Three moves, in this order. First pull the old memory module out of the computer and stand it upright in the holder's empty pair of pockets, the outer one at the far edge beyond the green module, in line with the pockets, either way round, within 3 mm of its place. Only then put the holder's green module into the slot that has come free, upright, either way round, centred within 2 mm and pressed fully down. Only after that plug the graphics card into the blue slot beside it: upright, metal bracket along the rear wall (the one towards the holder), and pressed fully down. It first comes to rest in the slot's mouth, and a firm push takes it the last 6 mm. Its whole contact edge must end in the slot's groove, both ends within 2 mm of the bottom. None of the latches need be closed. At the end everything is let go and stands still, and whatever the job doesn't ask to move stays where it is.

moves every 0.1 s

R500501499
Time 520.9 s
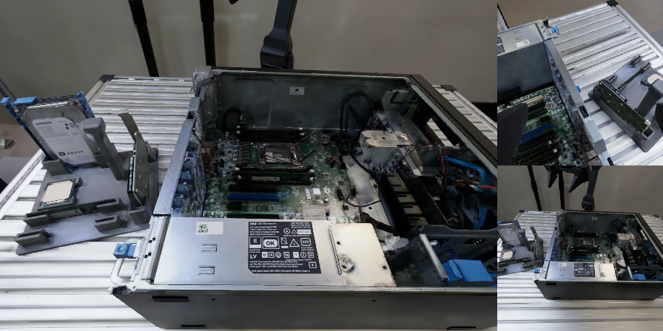C547 R486518340465563430410500544087

R501504497501502497500
R502509495502504494500
R503513492503506491500
R505517489504508489500
R506520488504510488500
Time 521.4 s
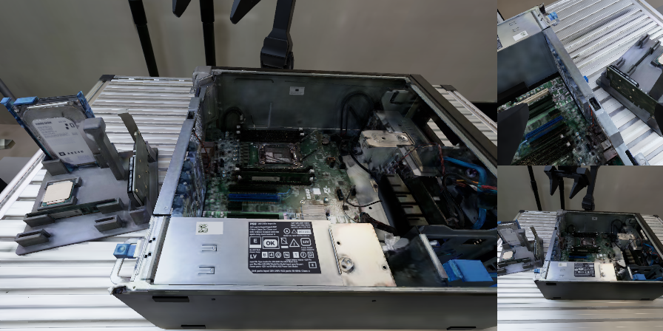C547 R488524336468571437415509553086

R508524487505512487500
R509527486507513486500
R511529486508515486500
R513531486508517487500
R514533487508518489500
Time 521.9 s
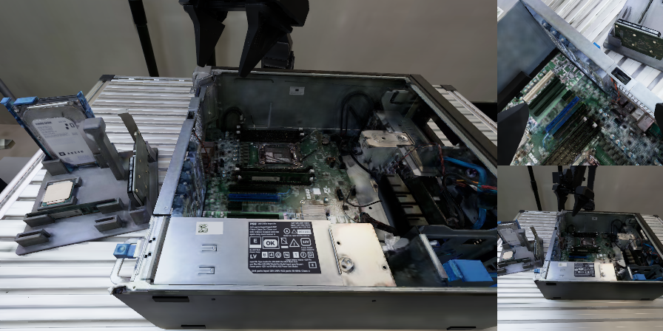C547 R493539329472584454435518574086

R515534488509518490500
R516534490509519491500
R517533491509520493500
R518532492509520496500
R518531494508519498500
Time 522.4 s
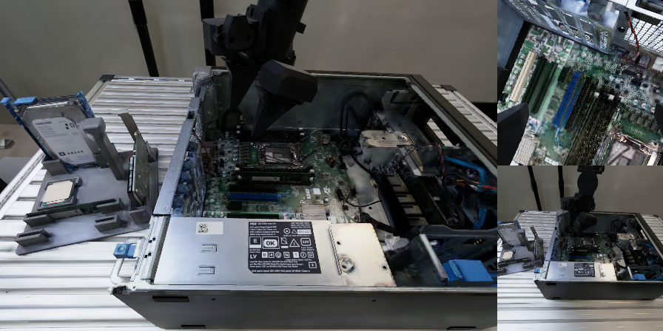C547 R501556324471593478465511593086

R517530495507518499500
R516528496506517501500
R515525498506516502500
R514522499505514503500
R513520499504512503500
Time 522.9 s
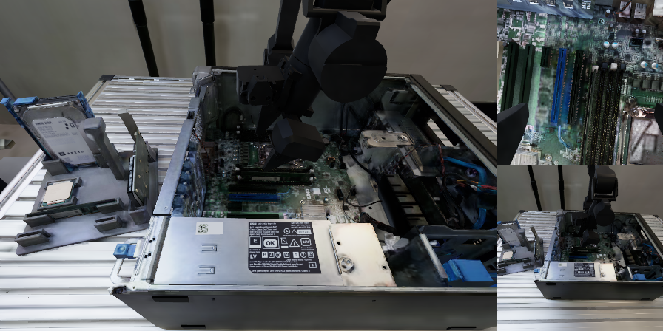C547 R509569322465594497491500600086

R511517500503510504500
R508513500502508504500
R506509500501506503500
R503505500500504501500
R501502499
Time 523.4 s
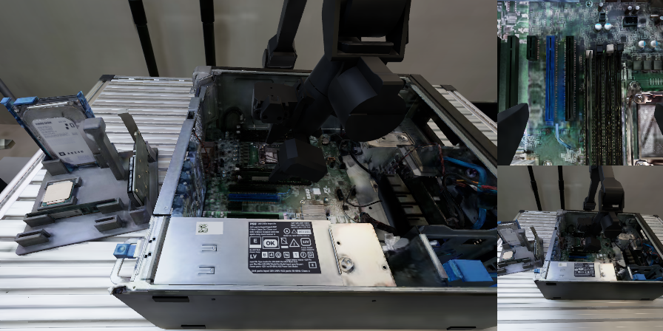C547 R512574323461592504502497600086

hold
hold
hold
hold
R501503501500500500460
R502507502500501500460
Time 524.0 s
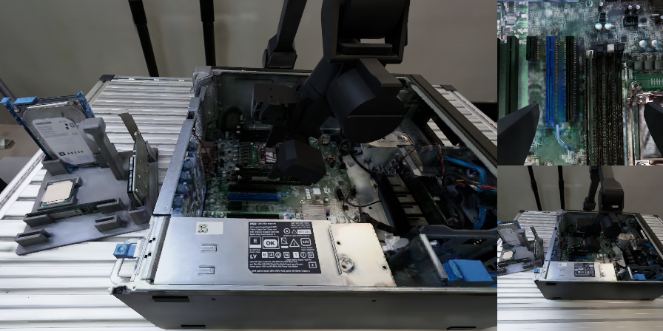C547 R512575323461592504503497600061

R501509501500501500460
R501509500500500500469
R500508500500500500490
R500508500
R500507500501500500505
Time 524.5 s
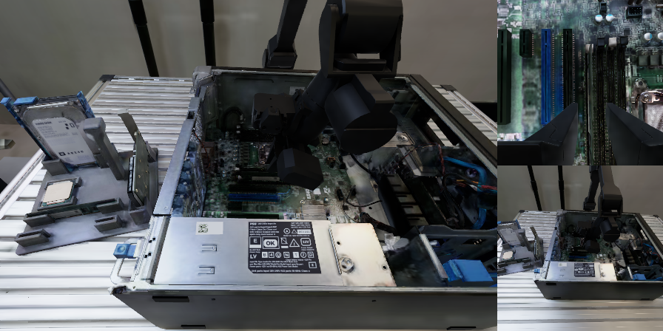C547 R512579323461592504503497600019

R500507501
R500506501
R500506500
R501506500
R500504500
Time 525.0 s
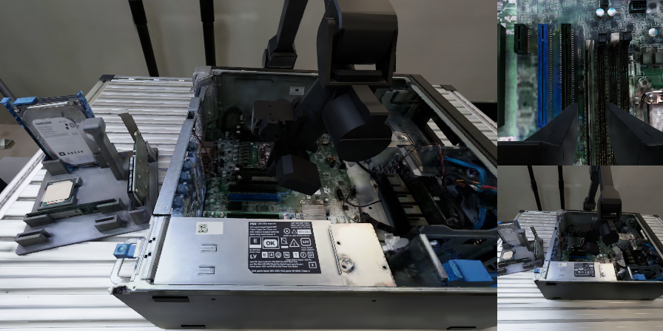C547 R512581323461592504503497600019

R500504500
R500504500
R501505500
R500505500
R500505500
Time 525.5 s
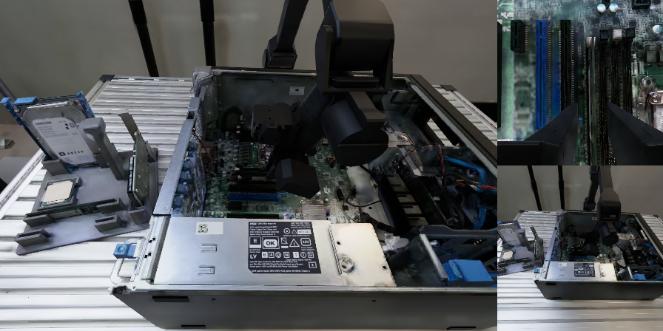C547 R512584323461592504503497600019

R500505500
R501505500
R500505501
R500502500500500500482
R500501500500500500482
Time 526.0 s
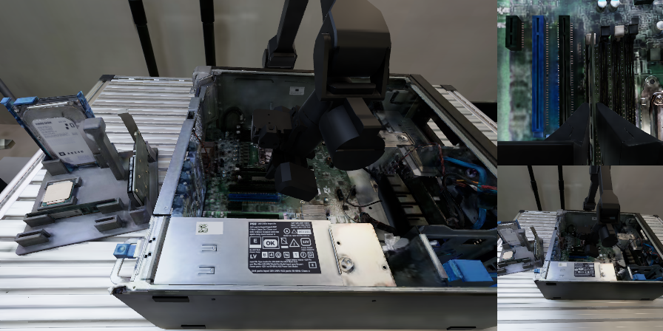C547 R512585323461592505503496600003

hold
hold
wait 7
R500494500
R500489500
R500484500
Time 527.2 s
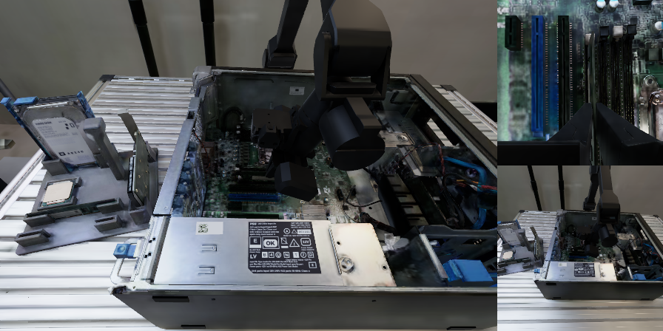C547 R513584323461592506504495600001

R500481498
R500482499
R499492500
R499498501
hold
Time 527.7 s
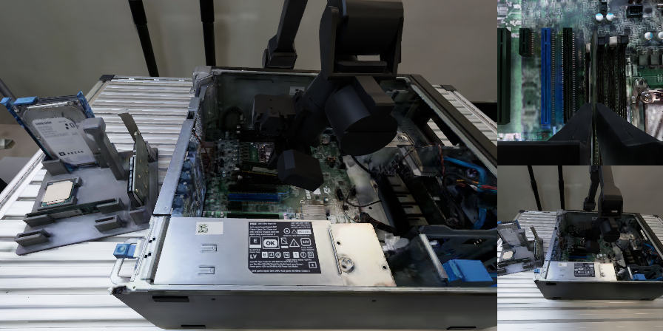C547 R512579323461592504503497600001

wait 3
R498487497497500500499
R492458490492501501499
R483422487485502501499
R478403494482503502499
R479409504483503502499
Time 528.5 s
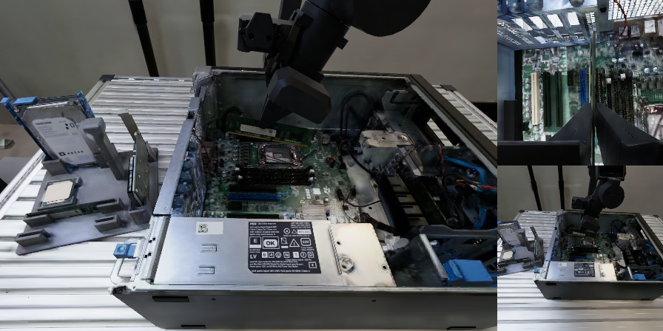C547 R506548320459590487507517598001

R486437508488502502499
R494473505495500501499
R499495501
hold
hold
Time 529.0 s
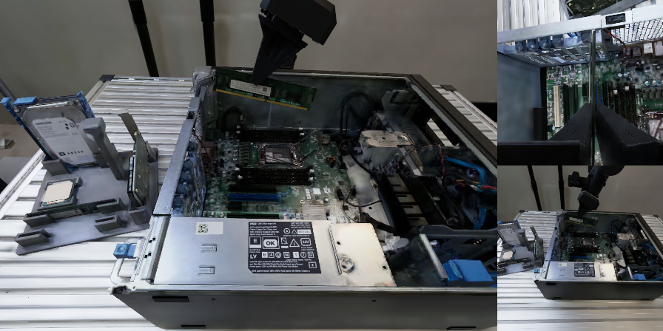C547 R503537321457588481507524597001

hold
R497501497
R489503489498499498499
R478506479496498496499
R465507469493496496499
R453507464491494497499
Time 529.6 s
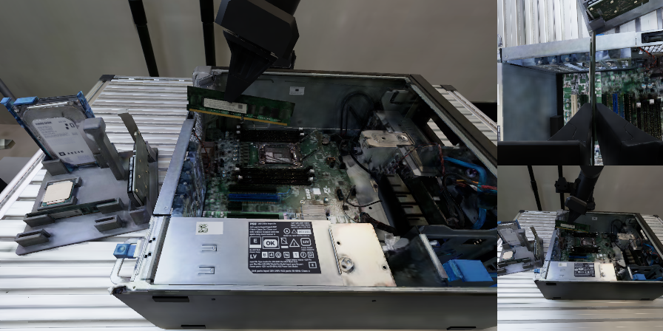C547 R493539312462589474504530595001

R439506462489492499499
R427504463488491502499
R417501468487490505499
R411497476486490508499
R409494486486490512499
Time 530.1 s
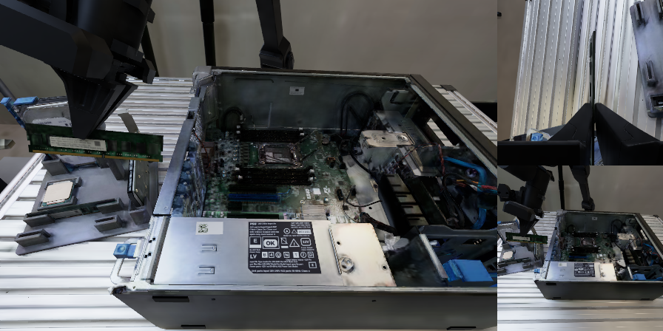C547 R453541298463578449487550586001

R412493495488491514499
R419492503491492515499
R433492508493494514499
R450494509495496512499
R471496506497497508499
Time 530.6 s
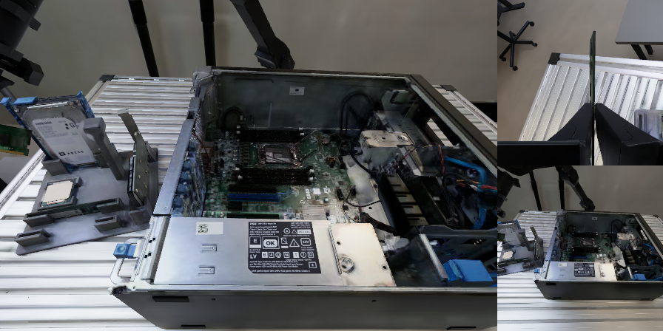C547 R419538301453561436466555577001

R489498502498499503499
hold
hold
hold
hold
R503525497504500495499
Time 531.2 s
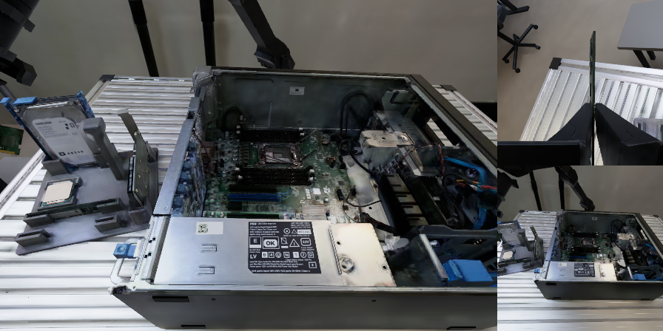C547 R418539301453560435465555576001

R513581491514499484499
R525626492522500475499
R527611497520500478499
R515552500509500490499
R503507499
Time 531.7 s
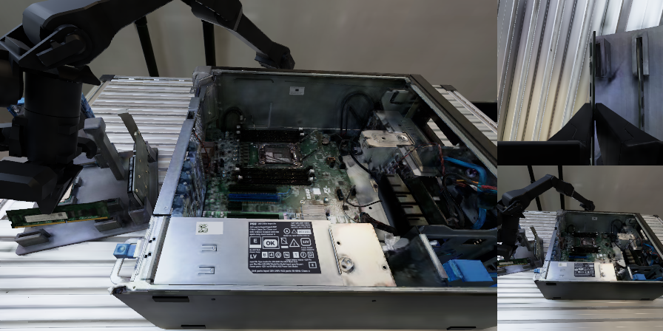C547 R427579299474584452479543588001

R499496500
hold
hold
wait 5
R500503500501500500499
R501506501503501500499
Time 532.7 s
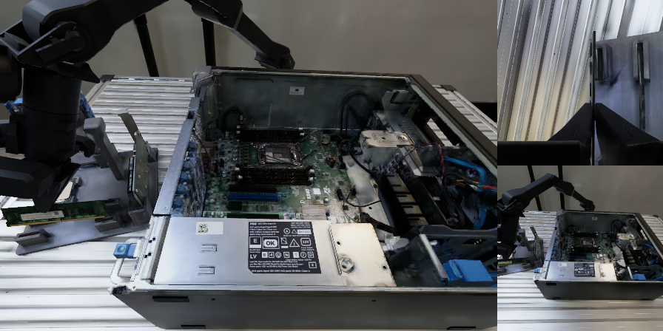C547 R427578299473584452479543588001

R501506501503501501499
R501506501
R501506502502500501499
R500504501
R500503501502500500499
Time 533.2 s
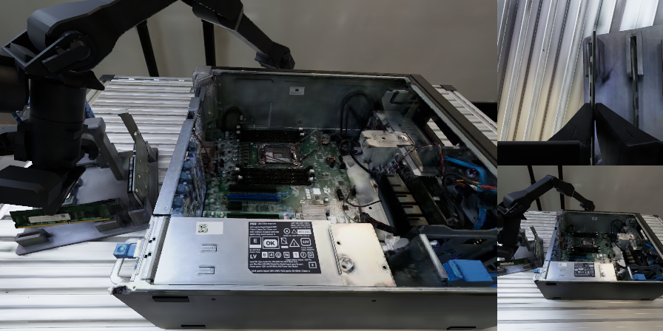C547 R427581299472585456479540589001

R501503501
R501504500
R500504499
R501504498
R501505498
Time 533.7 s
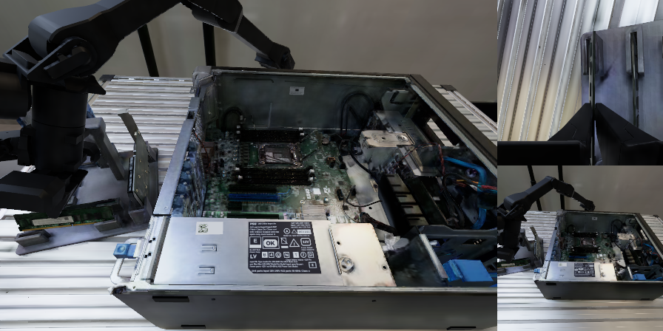C547 R427583299472586457479538590001

R500504499
R501505498
R501505498
R501503499
hold
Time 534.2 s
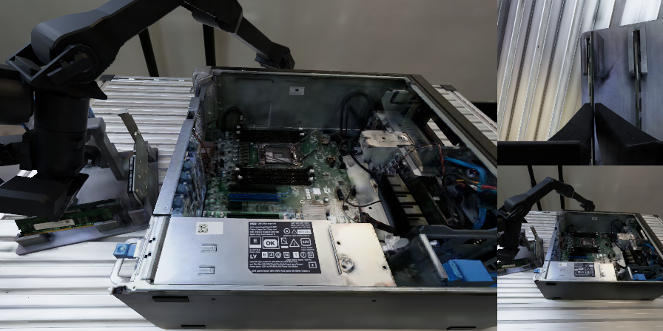C547 R427584298472586457478538590001

hold
hold
hold
R501500500501500500514
R500501500501500500506
hold
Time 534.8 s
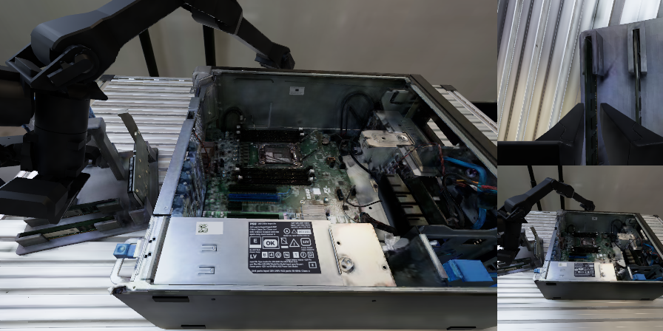C547 R428585298472586457479538590011

hold
R500500500500500500506
hold
hold
R499499500500500501505
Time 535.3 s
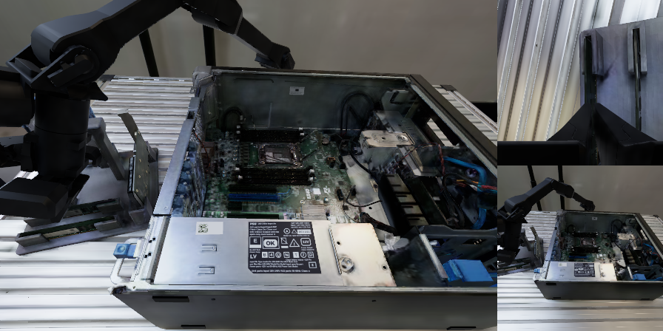C547 R428585298472586457479538590002

R500500500500500500505
R500500500500500500505
R501501496499500500505
R501503494500500501505
R502504493500500500505
R502506495500500500506
R501508498500500500506
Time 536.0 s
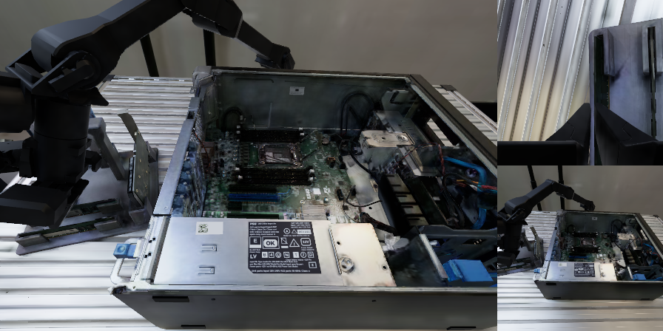C547 R428585296471585456478539590003

R500509499501500500505
R501508500501500499509
R501506501501500499508
R501507501
R501506502
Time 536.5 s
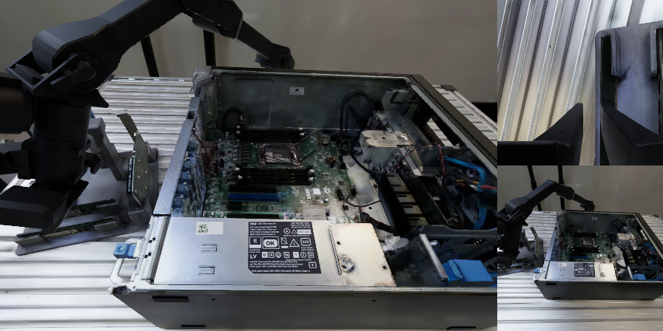C547 R428585295471584455477539589012

R501506502
R501507502
R501500503500501499511
R501495504500500499511
R501491504499500499507
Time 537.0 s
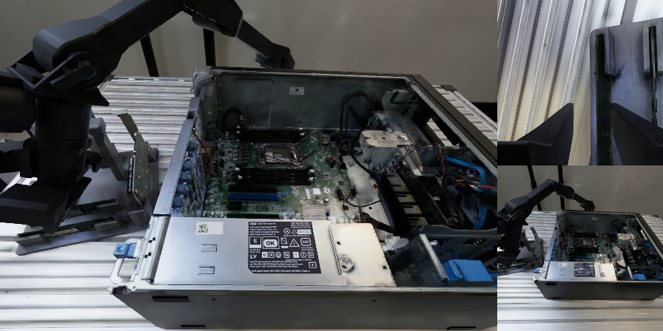C547 R428585296472585456478539590023

R500488502
R499489500
R499494499
R500498500
R500497500
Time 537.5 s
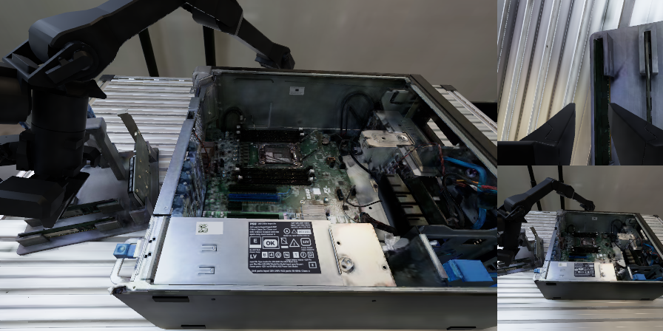C547 R428583297472585456479539589022

R499498500
R499496499
R499497499
hold
hold
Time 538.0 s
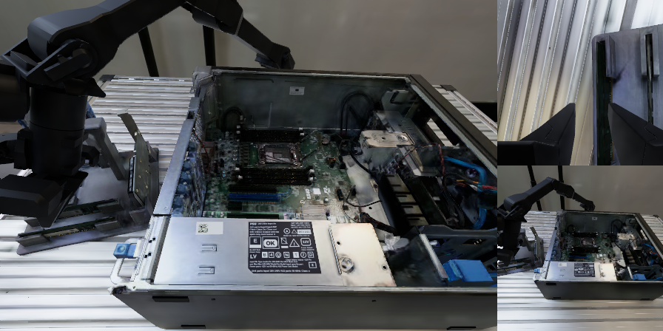C547 R428582297472585455479540589022

hold
R498499506502499501500
R493497517507497504500
R491496520508496506500
R494496512505497504500
R498499504
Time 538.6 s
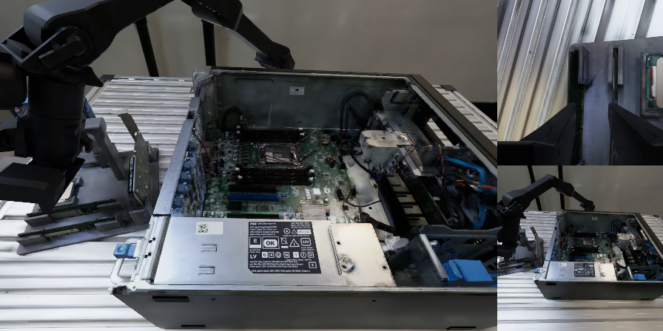C547 R426581302469587461473532591022

hold
hold
hold
R500504501501500500500
R499506502503500501500
R499507503504500502500
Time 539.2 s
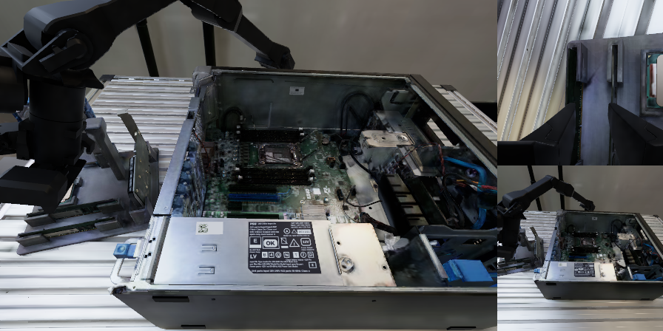C547 R426583303469587463473530592022

R500506503504500502500
R500505502503500501500
R499504501
R499505502502500501500
R500505502503500501500
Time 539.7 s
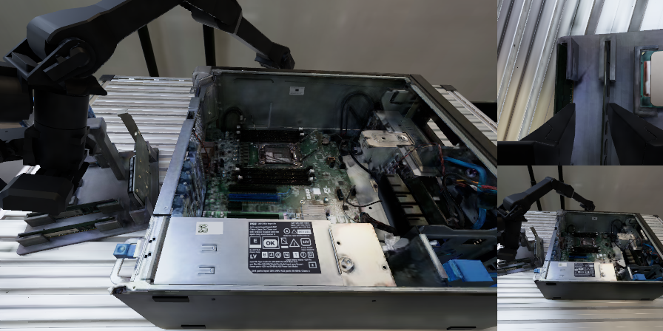C547 R426585304467588466472525593022

R500503501
R500502501
R500503501501500501500
R499505502502500501500
R499504502
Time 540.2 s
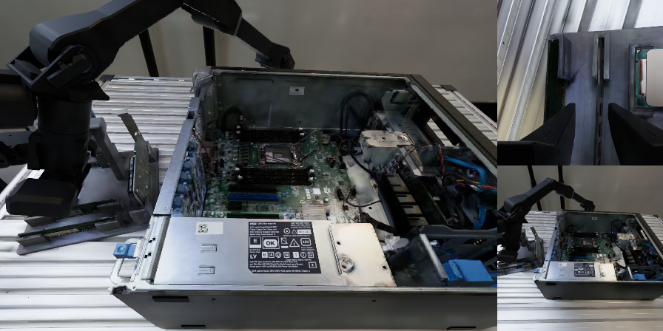C547 R425587304467589469472522593022

R500504501502499500500
R500505501
R499503501502500501500
R500503501
R500501500500500501495
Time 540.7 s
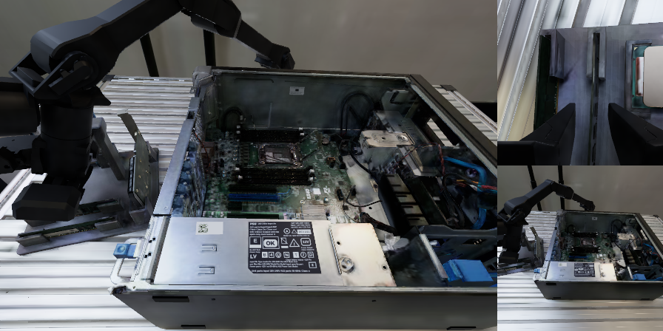C547 R425589305466590471472519594020

R500500499500500500495
R499499500500500500495
R499498500500500500495
R500501501500500500495
R500499500500500500495
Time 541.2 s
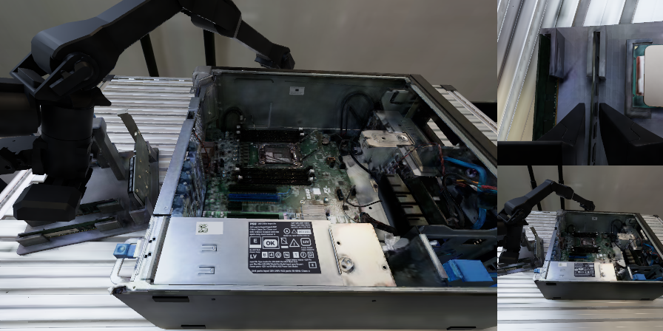C547 R425589305466590471472519594005

R500500500500500500495
hold
hold
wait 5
R500494499499500500500
R500488499497500499500
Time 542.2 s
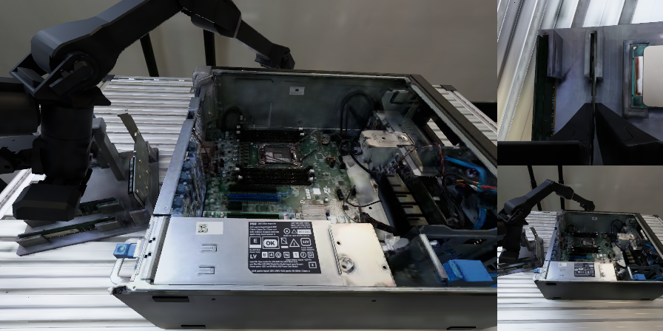C547 R425589305466590471472520594001

R500486499497500499500
R500485499496500499500
R501485497495499499500
R501486498495499498500
R501491498
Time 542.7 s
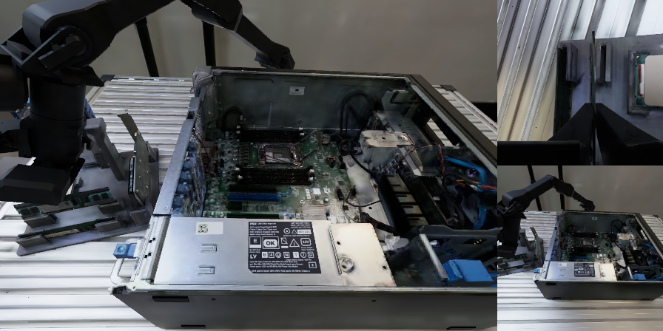C547 R426582304469588464471527592001

R500496499
hold
hold
R501494498498501500500
R500490497496501499500
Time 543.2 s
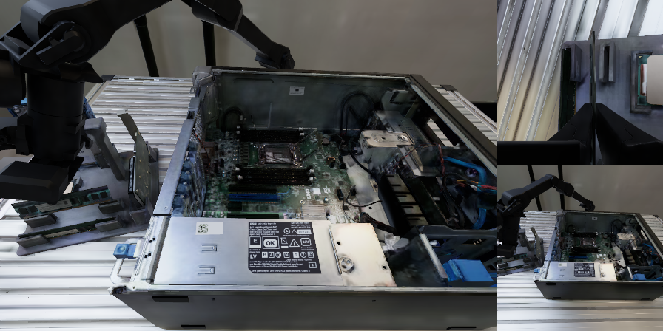C547 R426581304469588464472528592001

R500492498497500499500
R501496498
hold
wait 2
R499475497495500504500
R496417494484500512500
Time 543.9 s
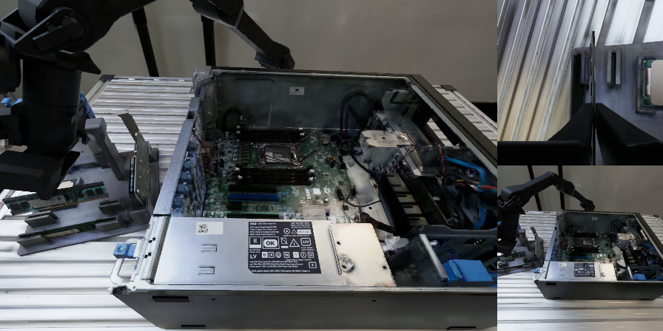C547 R425572303466584458471534590001

R499372495476500519500
R503384500479500517500
R504445502490500508500
R501492501
R500505500
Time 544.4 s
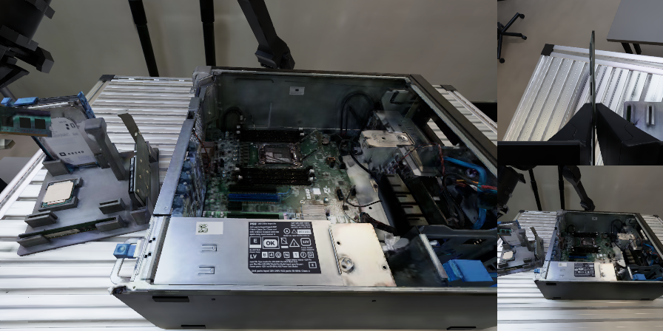C547 R426537302453565441464547581001

hold
hold
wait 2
R505500499500500499500
R518503496501501496500
R536504493502503492500
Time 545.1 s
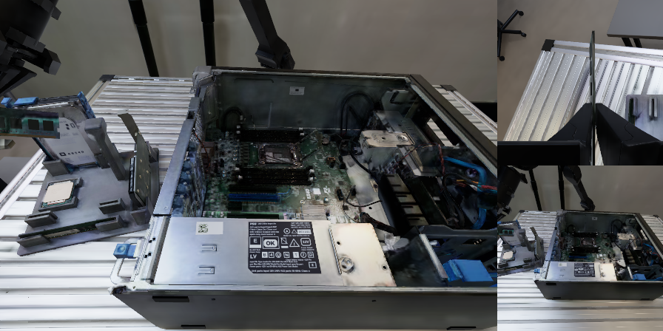C547 R430538301454567442466547581001

R552505492504505489500
R565506495506506487500
R574505500507507487500
R581504507509508488500
R582502515509509490500
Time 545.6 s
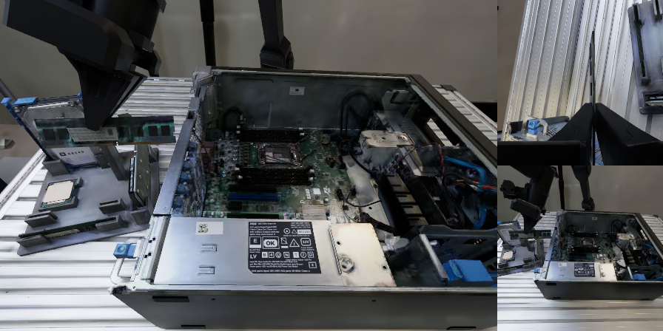C547 R465539300464582456486542590001

R580501522510510492500
R574499528510509495500
R566496533509509498500
R556495535508508500500
R545494533507507502500
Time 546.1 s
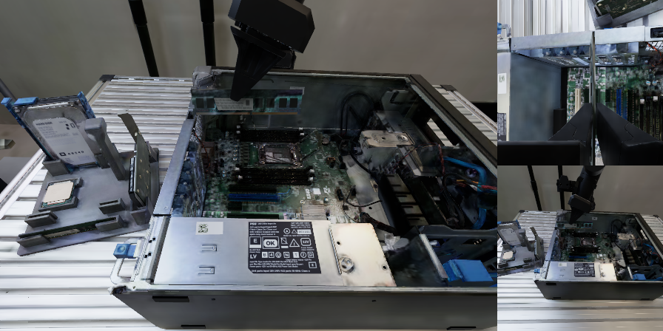C547 R497538313463589473501530596001

R535494529505505503500
R524494522503504503500
R514497514502502502500
R505499506
hold
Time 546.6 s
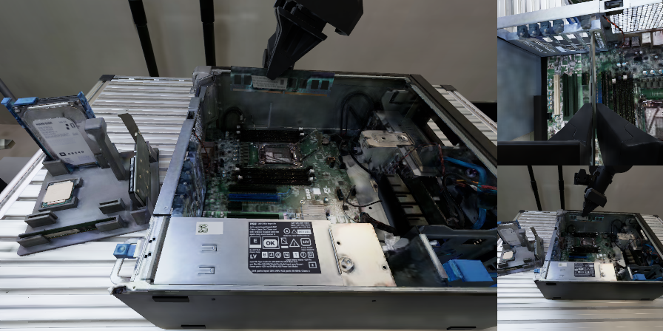C547 R508535322459589480505525597001

hold
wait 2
R501512497502500500500
R505544491508499499500
R508580490515499500500
R510601497519498500500
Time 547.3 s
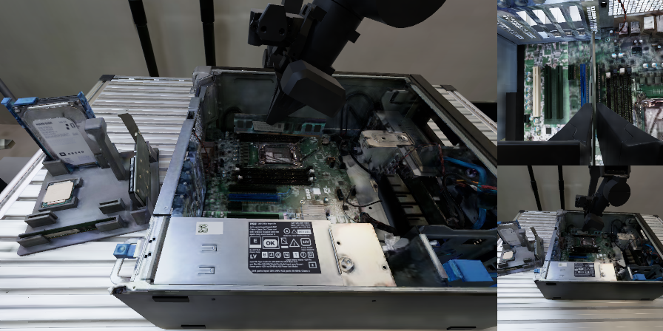C547 R510557320459591492504511599001

R509595507518498500500
R505564510512499500500
R502527506505500500500
R501505501
hold
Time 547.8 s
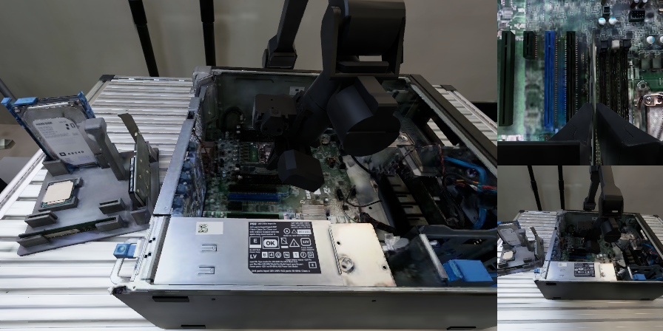C547 R512578322459591504502497600001

hold
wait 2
R500503501
R501506502
R501507503
R501507501
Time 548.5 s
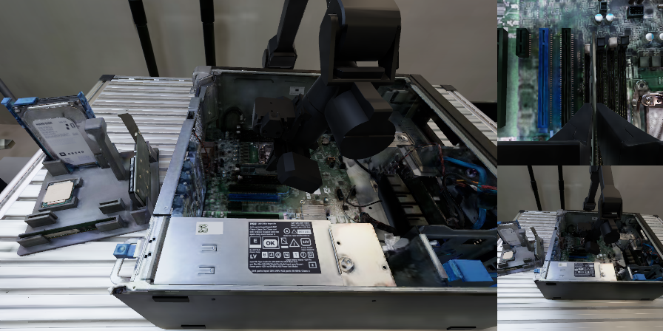C547 R512580323459591504503497600001

R501506500
R500506500
R500506500
R500505500
R500503501
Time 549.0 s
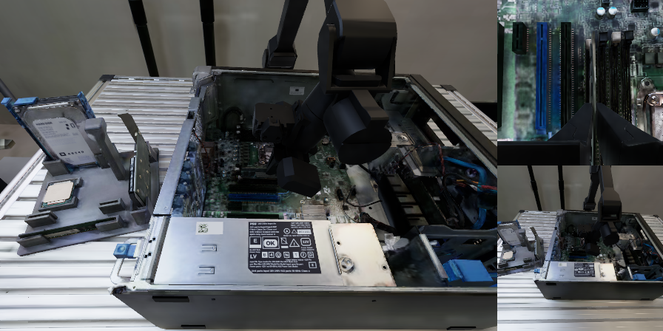C547 R512583323459591504503497600001

R500504500
R500505500
R500505500
R500505500
R500505500
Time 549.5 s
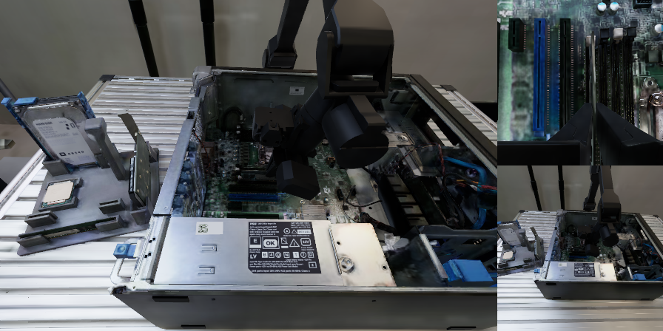C547 R512585323459591504503497600001

R500505500
R500506500
R500505500
R500506501
R500504501
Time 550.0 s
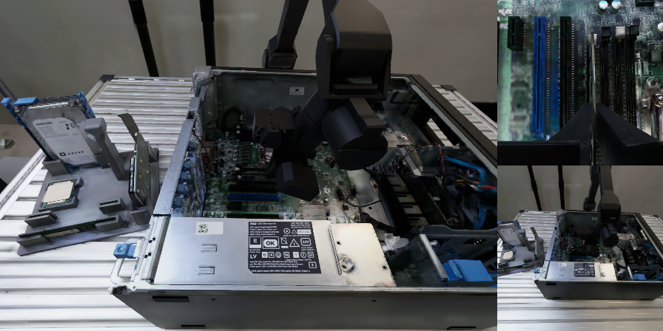C547 R512585323458591503502498600001

R500504501
R500504501
R500504500
R500504501
R500504501
R500504501
R500504501
R500504501
R500504501
R500504501
R500504501
R500504501
R500501500501500500528
R500499501501500500528
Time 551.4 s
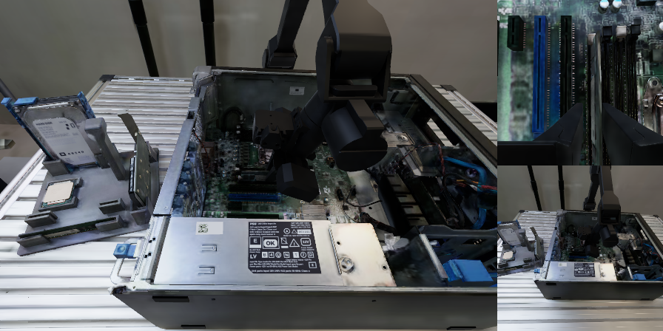C547 R512586323459591503503497600022

R500499501501500500516
hold
R500493500
R500488500
R500485498
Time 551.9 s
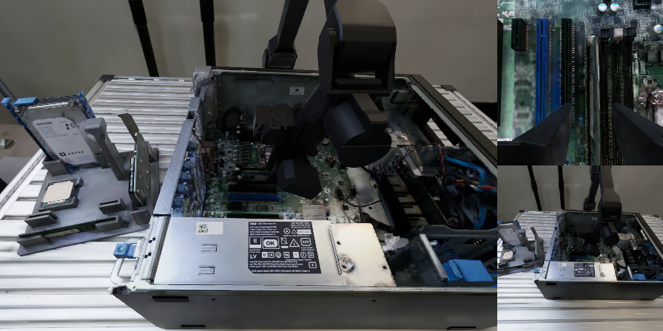C547 R513583323459591504503497600028

R500488500
R500494500
R500498500
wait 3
R498499500500500499500
R494496500499499497500
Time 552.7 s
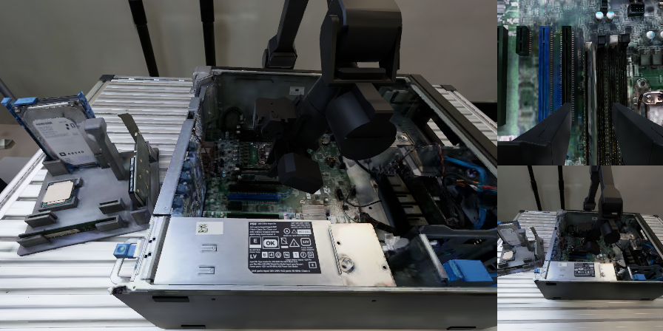C547 R512580323460591504503497600028

R489490501499497494500
R485484502498495491500
R481479503496494488500
R477474504494492487500
R474469506491490488500
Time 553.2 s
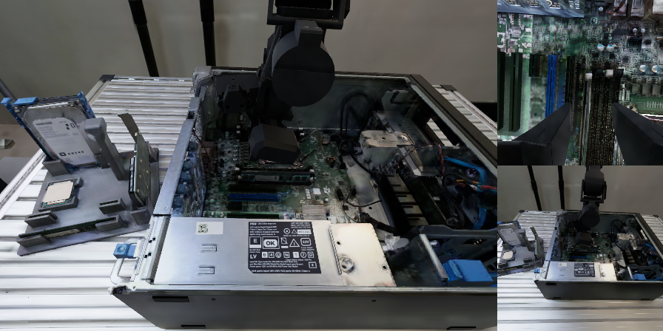C547 R503570324477597494493504600028

R473464508489488489500
R472461509486487491500
R472458512484485493500
R473456514483485497500
R476455517482485500500
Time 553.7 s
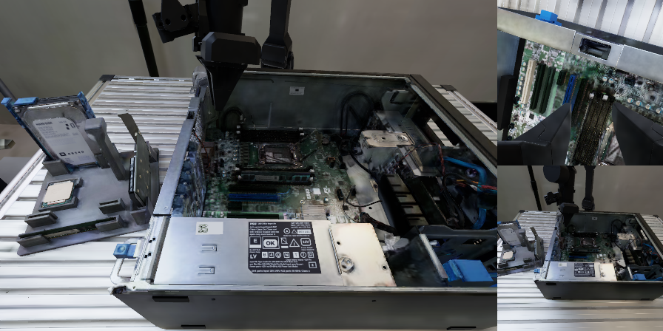C547 R489549330493594465472531591028

R478457518482485503500
R481458519482485506500
R485461519484487508500
R489466518486489508500
R491473515488491508500
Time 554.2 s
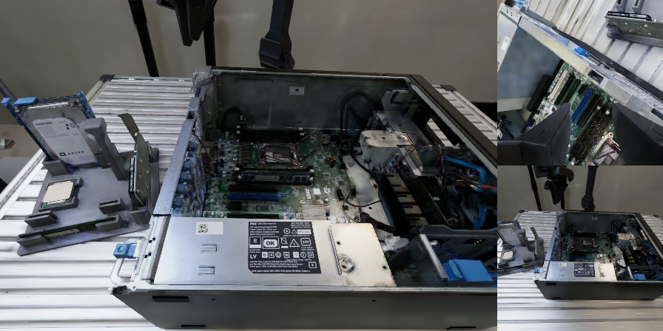C547 R481530340494579439449550570028

R494480511491494506500
R497488506495496504500
R500496502
R500499501
hold
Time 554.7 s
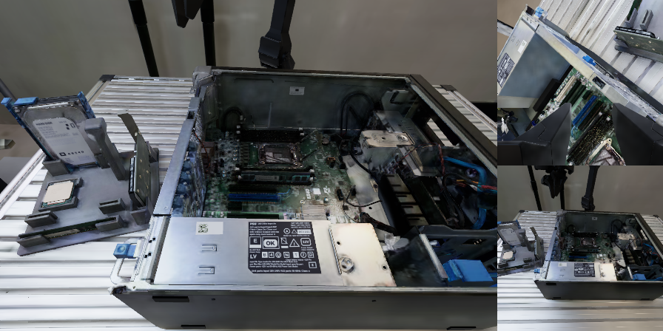C547 R480526342493575434444552564028

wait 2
R499501499
R497502496501497502500
R494504493503494504500
R490506489504491506500
R487510486505488507500
R485513482506485508500
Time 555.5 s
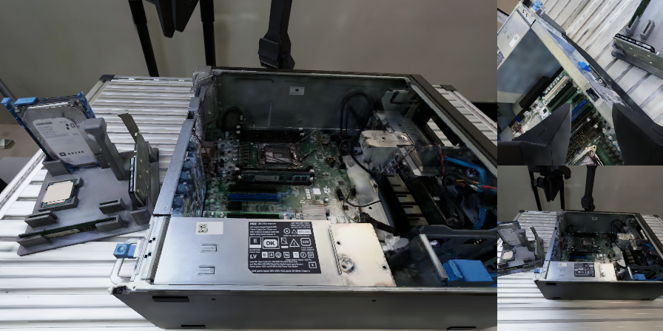C547 R476529337496578438431543558028

R484517480506483509500
R482520479506481509500
R481523478506480510500
R481527477506478510500
R481531477506477509500
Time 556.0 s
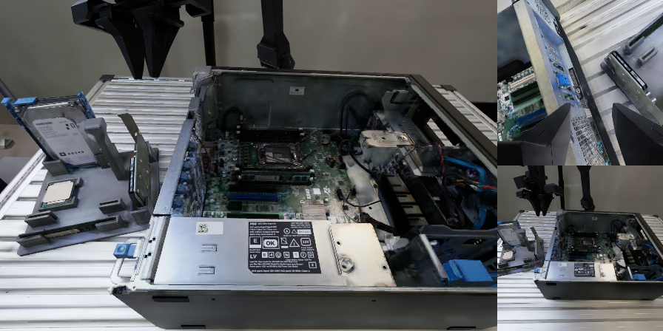C547 R467541327504585447409525533028

R481533479506477509500
R484534480505477508500
R485535482504477507500
R487536484503478506500
R489535486503480505500
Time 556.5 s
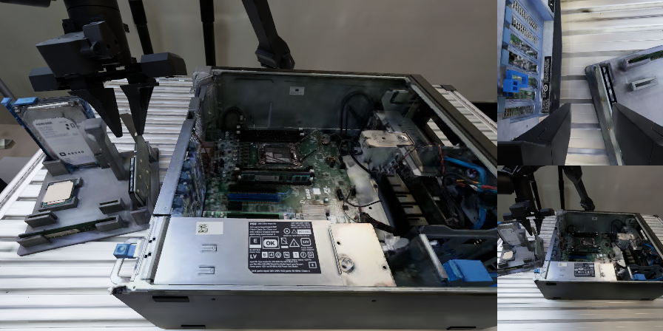C547 R459559318513589457401512496028

R491533488502482505500
R493529491502484504500
R494524494502487503500
R496517495501490502500
R498510497500494501500
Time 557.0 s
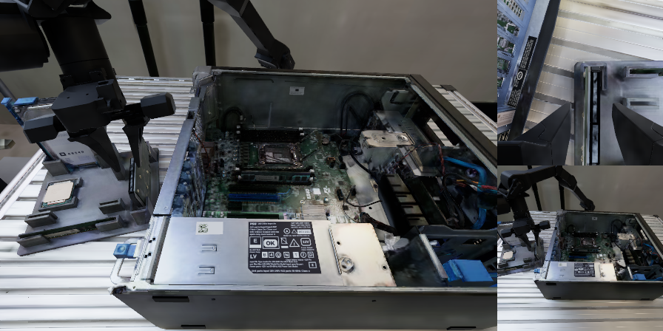C547 R456571315518591463404508473028

R500504499
hold
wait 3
R500503501501500500500
R500506501503500501500
R500507501503501501500
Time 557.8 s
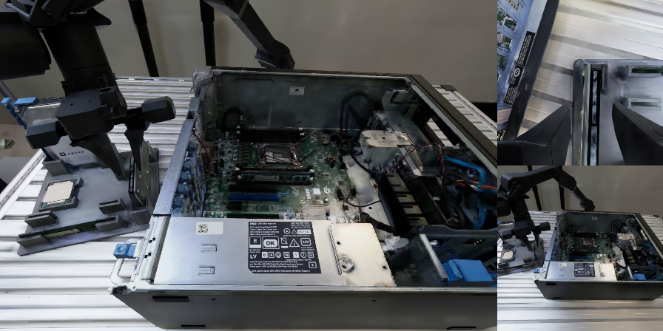C547 R456573315518592465404508472028

R500506501503501501500
R500506501
R499505501502500501500
R501506501503500500500
R500505501
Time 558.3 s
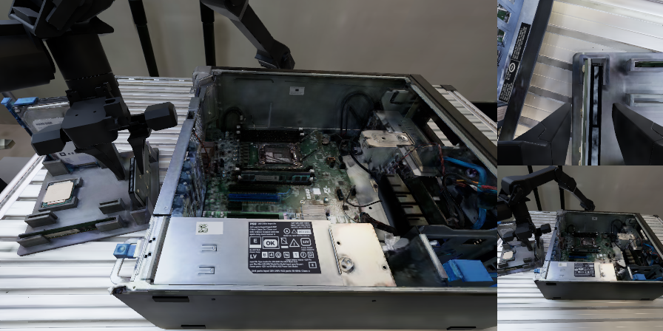C547 R456575315517593468404508473028

R500504501502500501500
R500505501
R500504501
R500504500502500500500
R499504501
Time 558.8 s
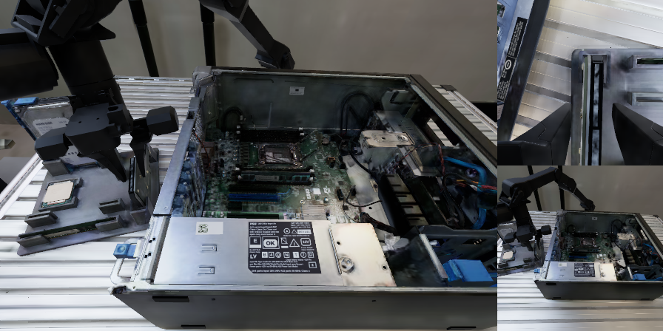C547 R456577316516594471404508473028

R499505500
R500505501501500500500
R500502500501500500473
R500501500501500500473
R500501500500500500488
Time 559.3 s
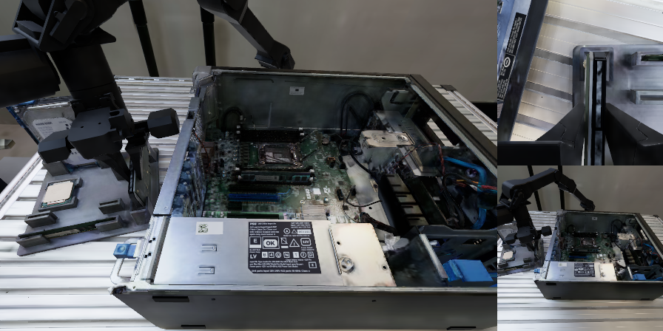C547 R456578316516595472404508474010

R499501500500500501491
R499500500500500501491
R499500501500500500491
R500500500
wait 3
R500495501499500499491
R500488501497500499491
R499486500497500499491
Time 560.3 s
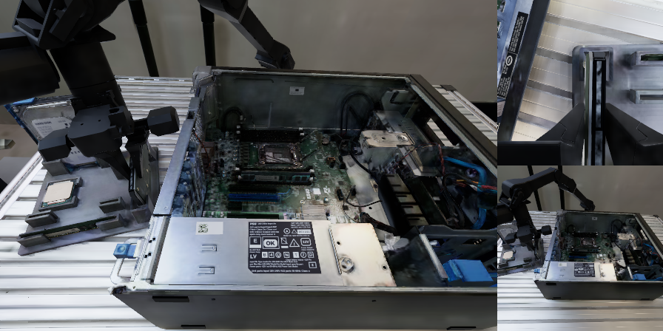C547 R456577317517594471404509474010

R499484500496501500491
R499482501495501500491
R500484501496500499491
R500484501496500498491
R500484502495500499491
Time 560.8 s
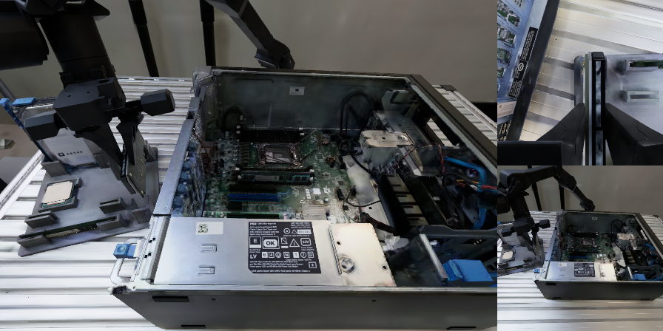C547 R456569317518592465404508473010

R500484502495500499491
R500489502497500499491
R500494501
R500498500
hold
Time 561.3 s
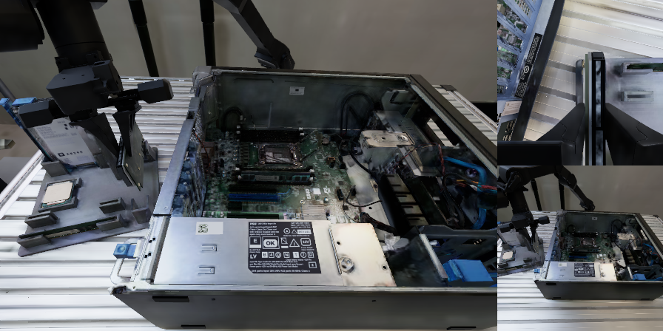C547 R455566318518590461404508473010

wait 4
R507479492494496505491
R526432478482485517491
R543392472471477526491
R542404481475479523491
R522455494488490511491
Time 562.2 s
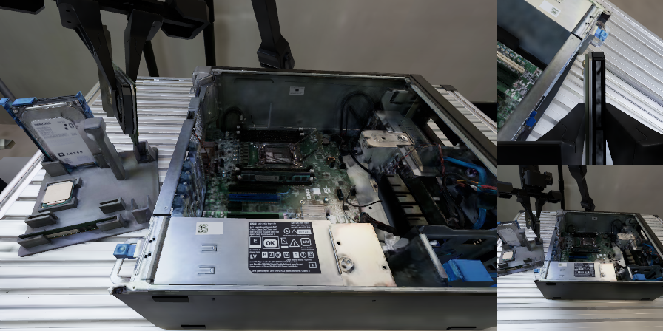C547 R469533309507578438417471453010

R504493500498498502491
R499503500
hold
hold
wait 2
R504501500500498501491
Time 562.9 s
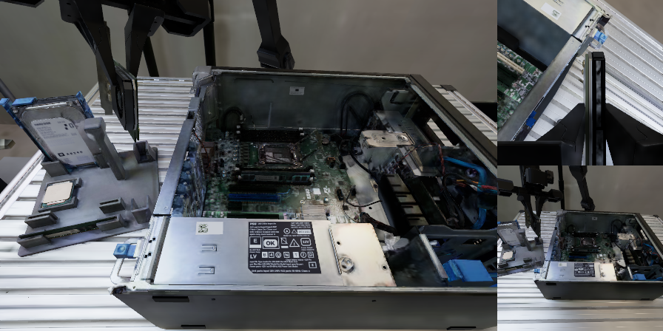C547 R469532309507578437418469452010

R515501499501493503491
R529502498502485506491
R541501499503477508491
R550503502503472509491
R554502504503469510491
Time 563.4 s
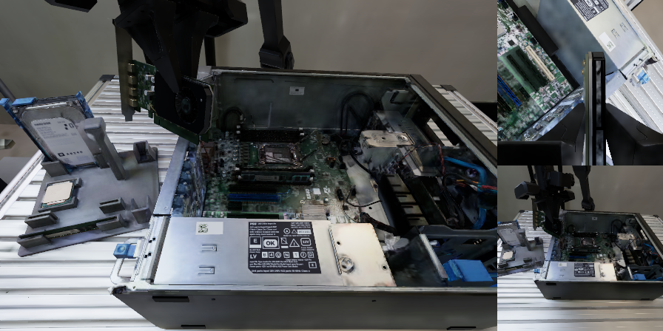C547 R484533309517581444438464430010

R556503507502467510491
R554501510501467510491
R550502511500469509491
R542500512500473507491
R532500510500479505491
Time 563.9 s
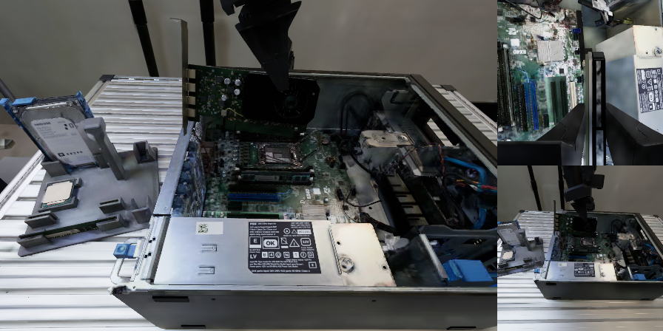C547 R511533313532586460493460409010

R519500507500488503491
R507500503500495502491
hold
hold
hold
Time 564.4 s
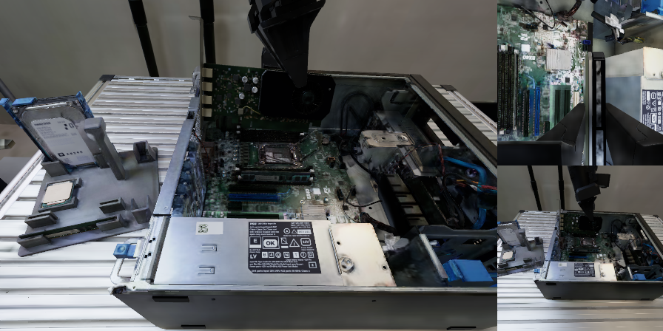C547 R515533315534586462501460408010

hold
R499512498503500499491
R499542494512500497491
R499575493522500495491
R500593497528500493491
R502586504526500494491
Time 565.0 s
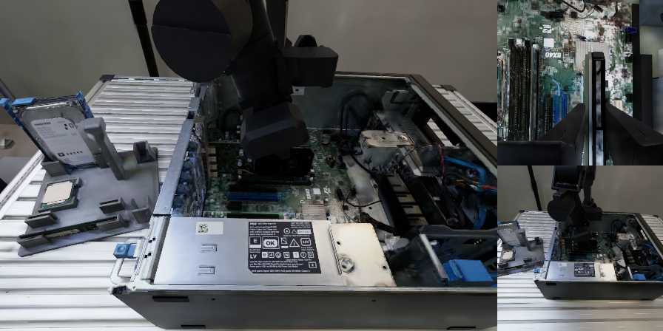C547 R514562313540591489499488401010

R502558507518500496491
R501524504507500499491
R500505501
hold
hold
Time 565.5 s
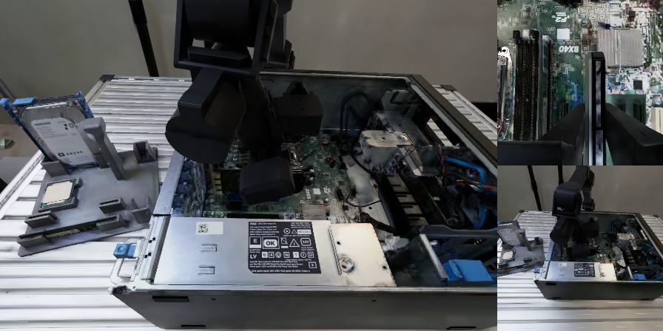C547 R515573314542591498499499400010

hold
R495500500
R491501500
R490501499501501501491
R491501501
R493500501
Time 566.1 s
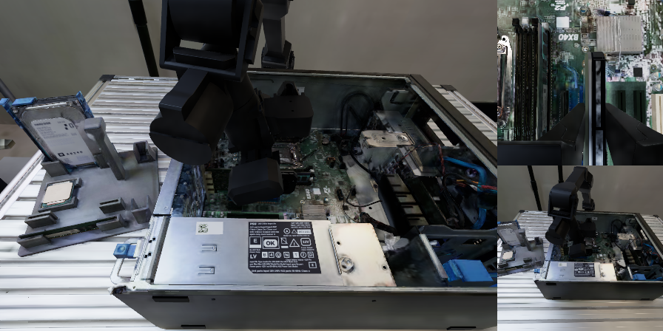C547 R511573314542591499498500400010

R496501500
R497502499
R497502500
R497504500501500501491
R499506500
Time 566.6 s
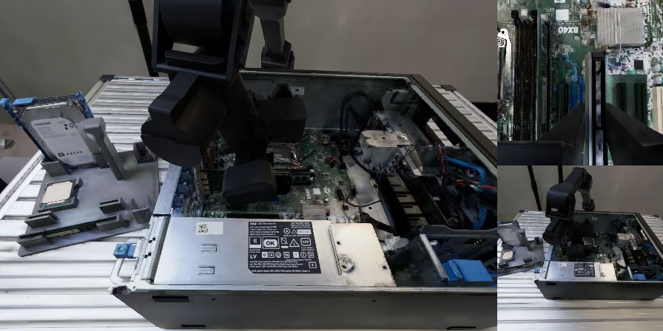C547 R510574314541591499498500400010

R500506500
R500505500
R500505500501500499491
R500506500
R499507500
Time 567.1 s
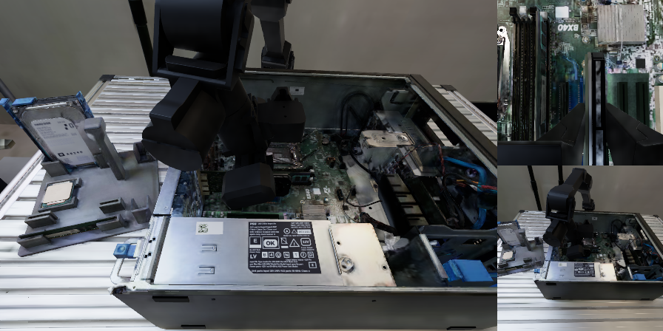C547 R510575314541591499498500400010

R500508500
R499509500
R498509501
R498510502
R499510501
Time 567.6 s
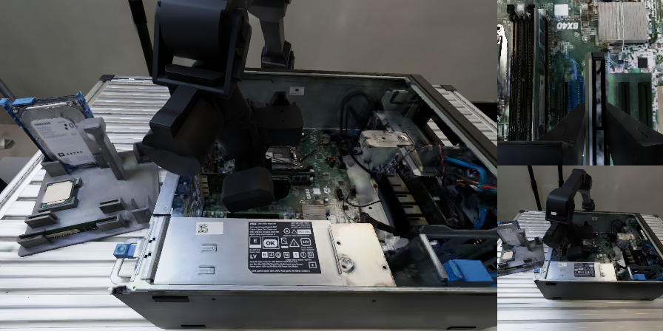C547 R510576314542591499498500400009

R499506501
R498506501
R499506500
R499506501
R499505501
R499505500
R499506501
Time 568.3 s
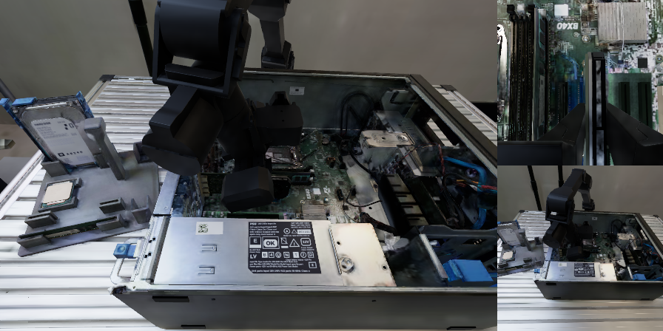C547 R510576314542591499498500400009

R499506501
R499506501
R499506501
R500506500
R500506500
R499505501
R499507501
R499508500
R499508501
R499507501
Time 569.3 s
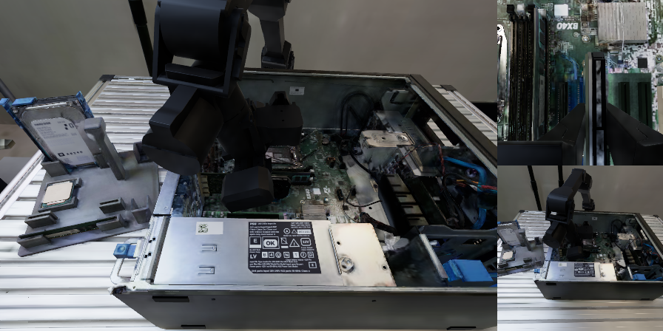C547 R510576314542591499498500400009

R500507501
R499507501
R499507501
R499507501
R499508501
R500507501
R500508501
R499507500
R499507501
R499507501
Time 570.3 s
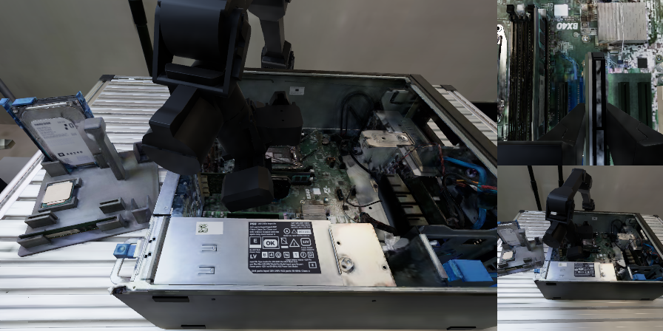C547 R510576314542591499498500400009

R499508501
R499507501
R499507501
R499508501
R500507501
R499507501
R500503501502500501520
R501500501502500501520
R500501500502500500518
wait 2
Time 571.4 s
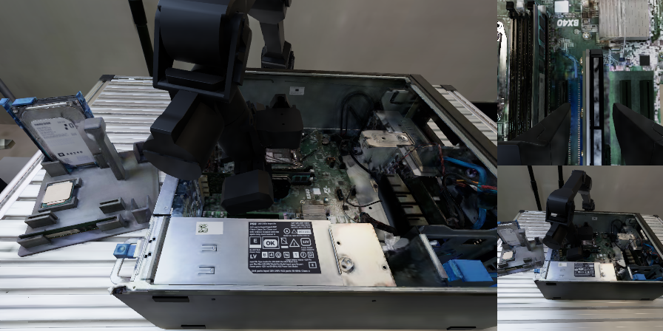C547 R509577314541591501498502400028

hold
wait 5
R503482498496500503500
R508449497488501507500
R510438498485501508500
R506463499490501504500
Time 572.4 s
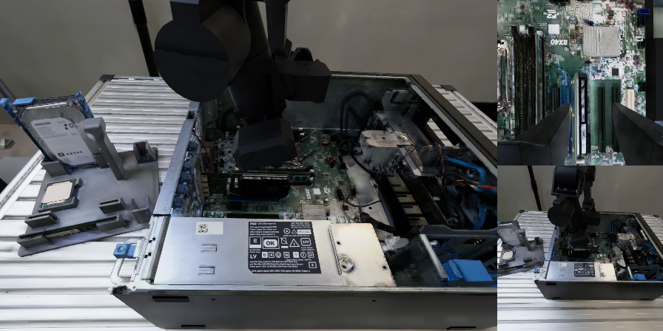C547 R512561313534593488497488401028

R501492500
R499502501
hold
hold
hold
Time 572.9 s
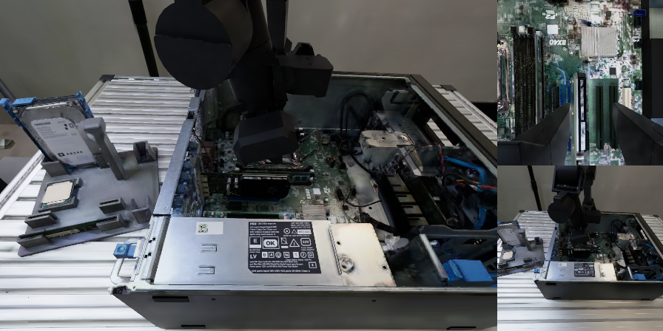C547 R512560314534593487497487401028

hold
hold
hold
hold
hold
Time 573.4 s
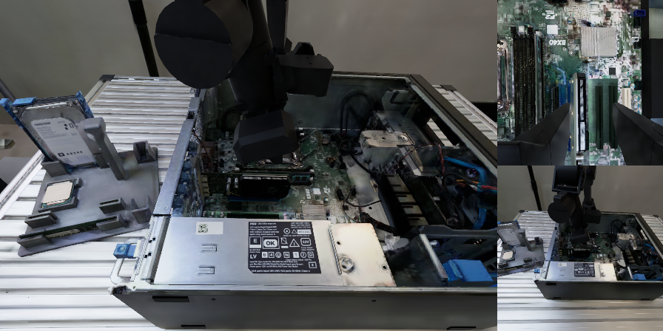C547 R512560314534593487497487401028

hold
hold
hold
hold
hold
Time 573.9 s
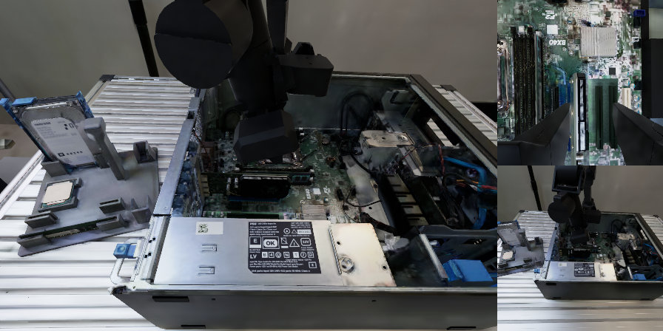C547 R512560314534593487497487401028

done
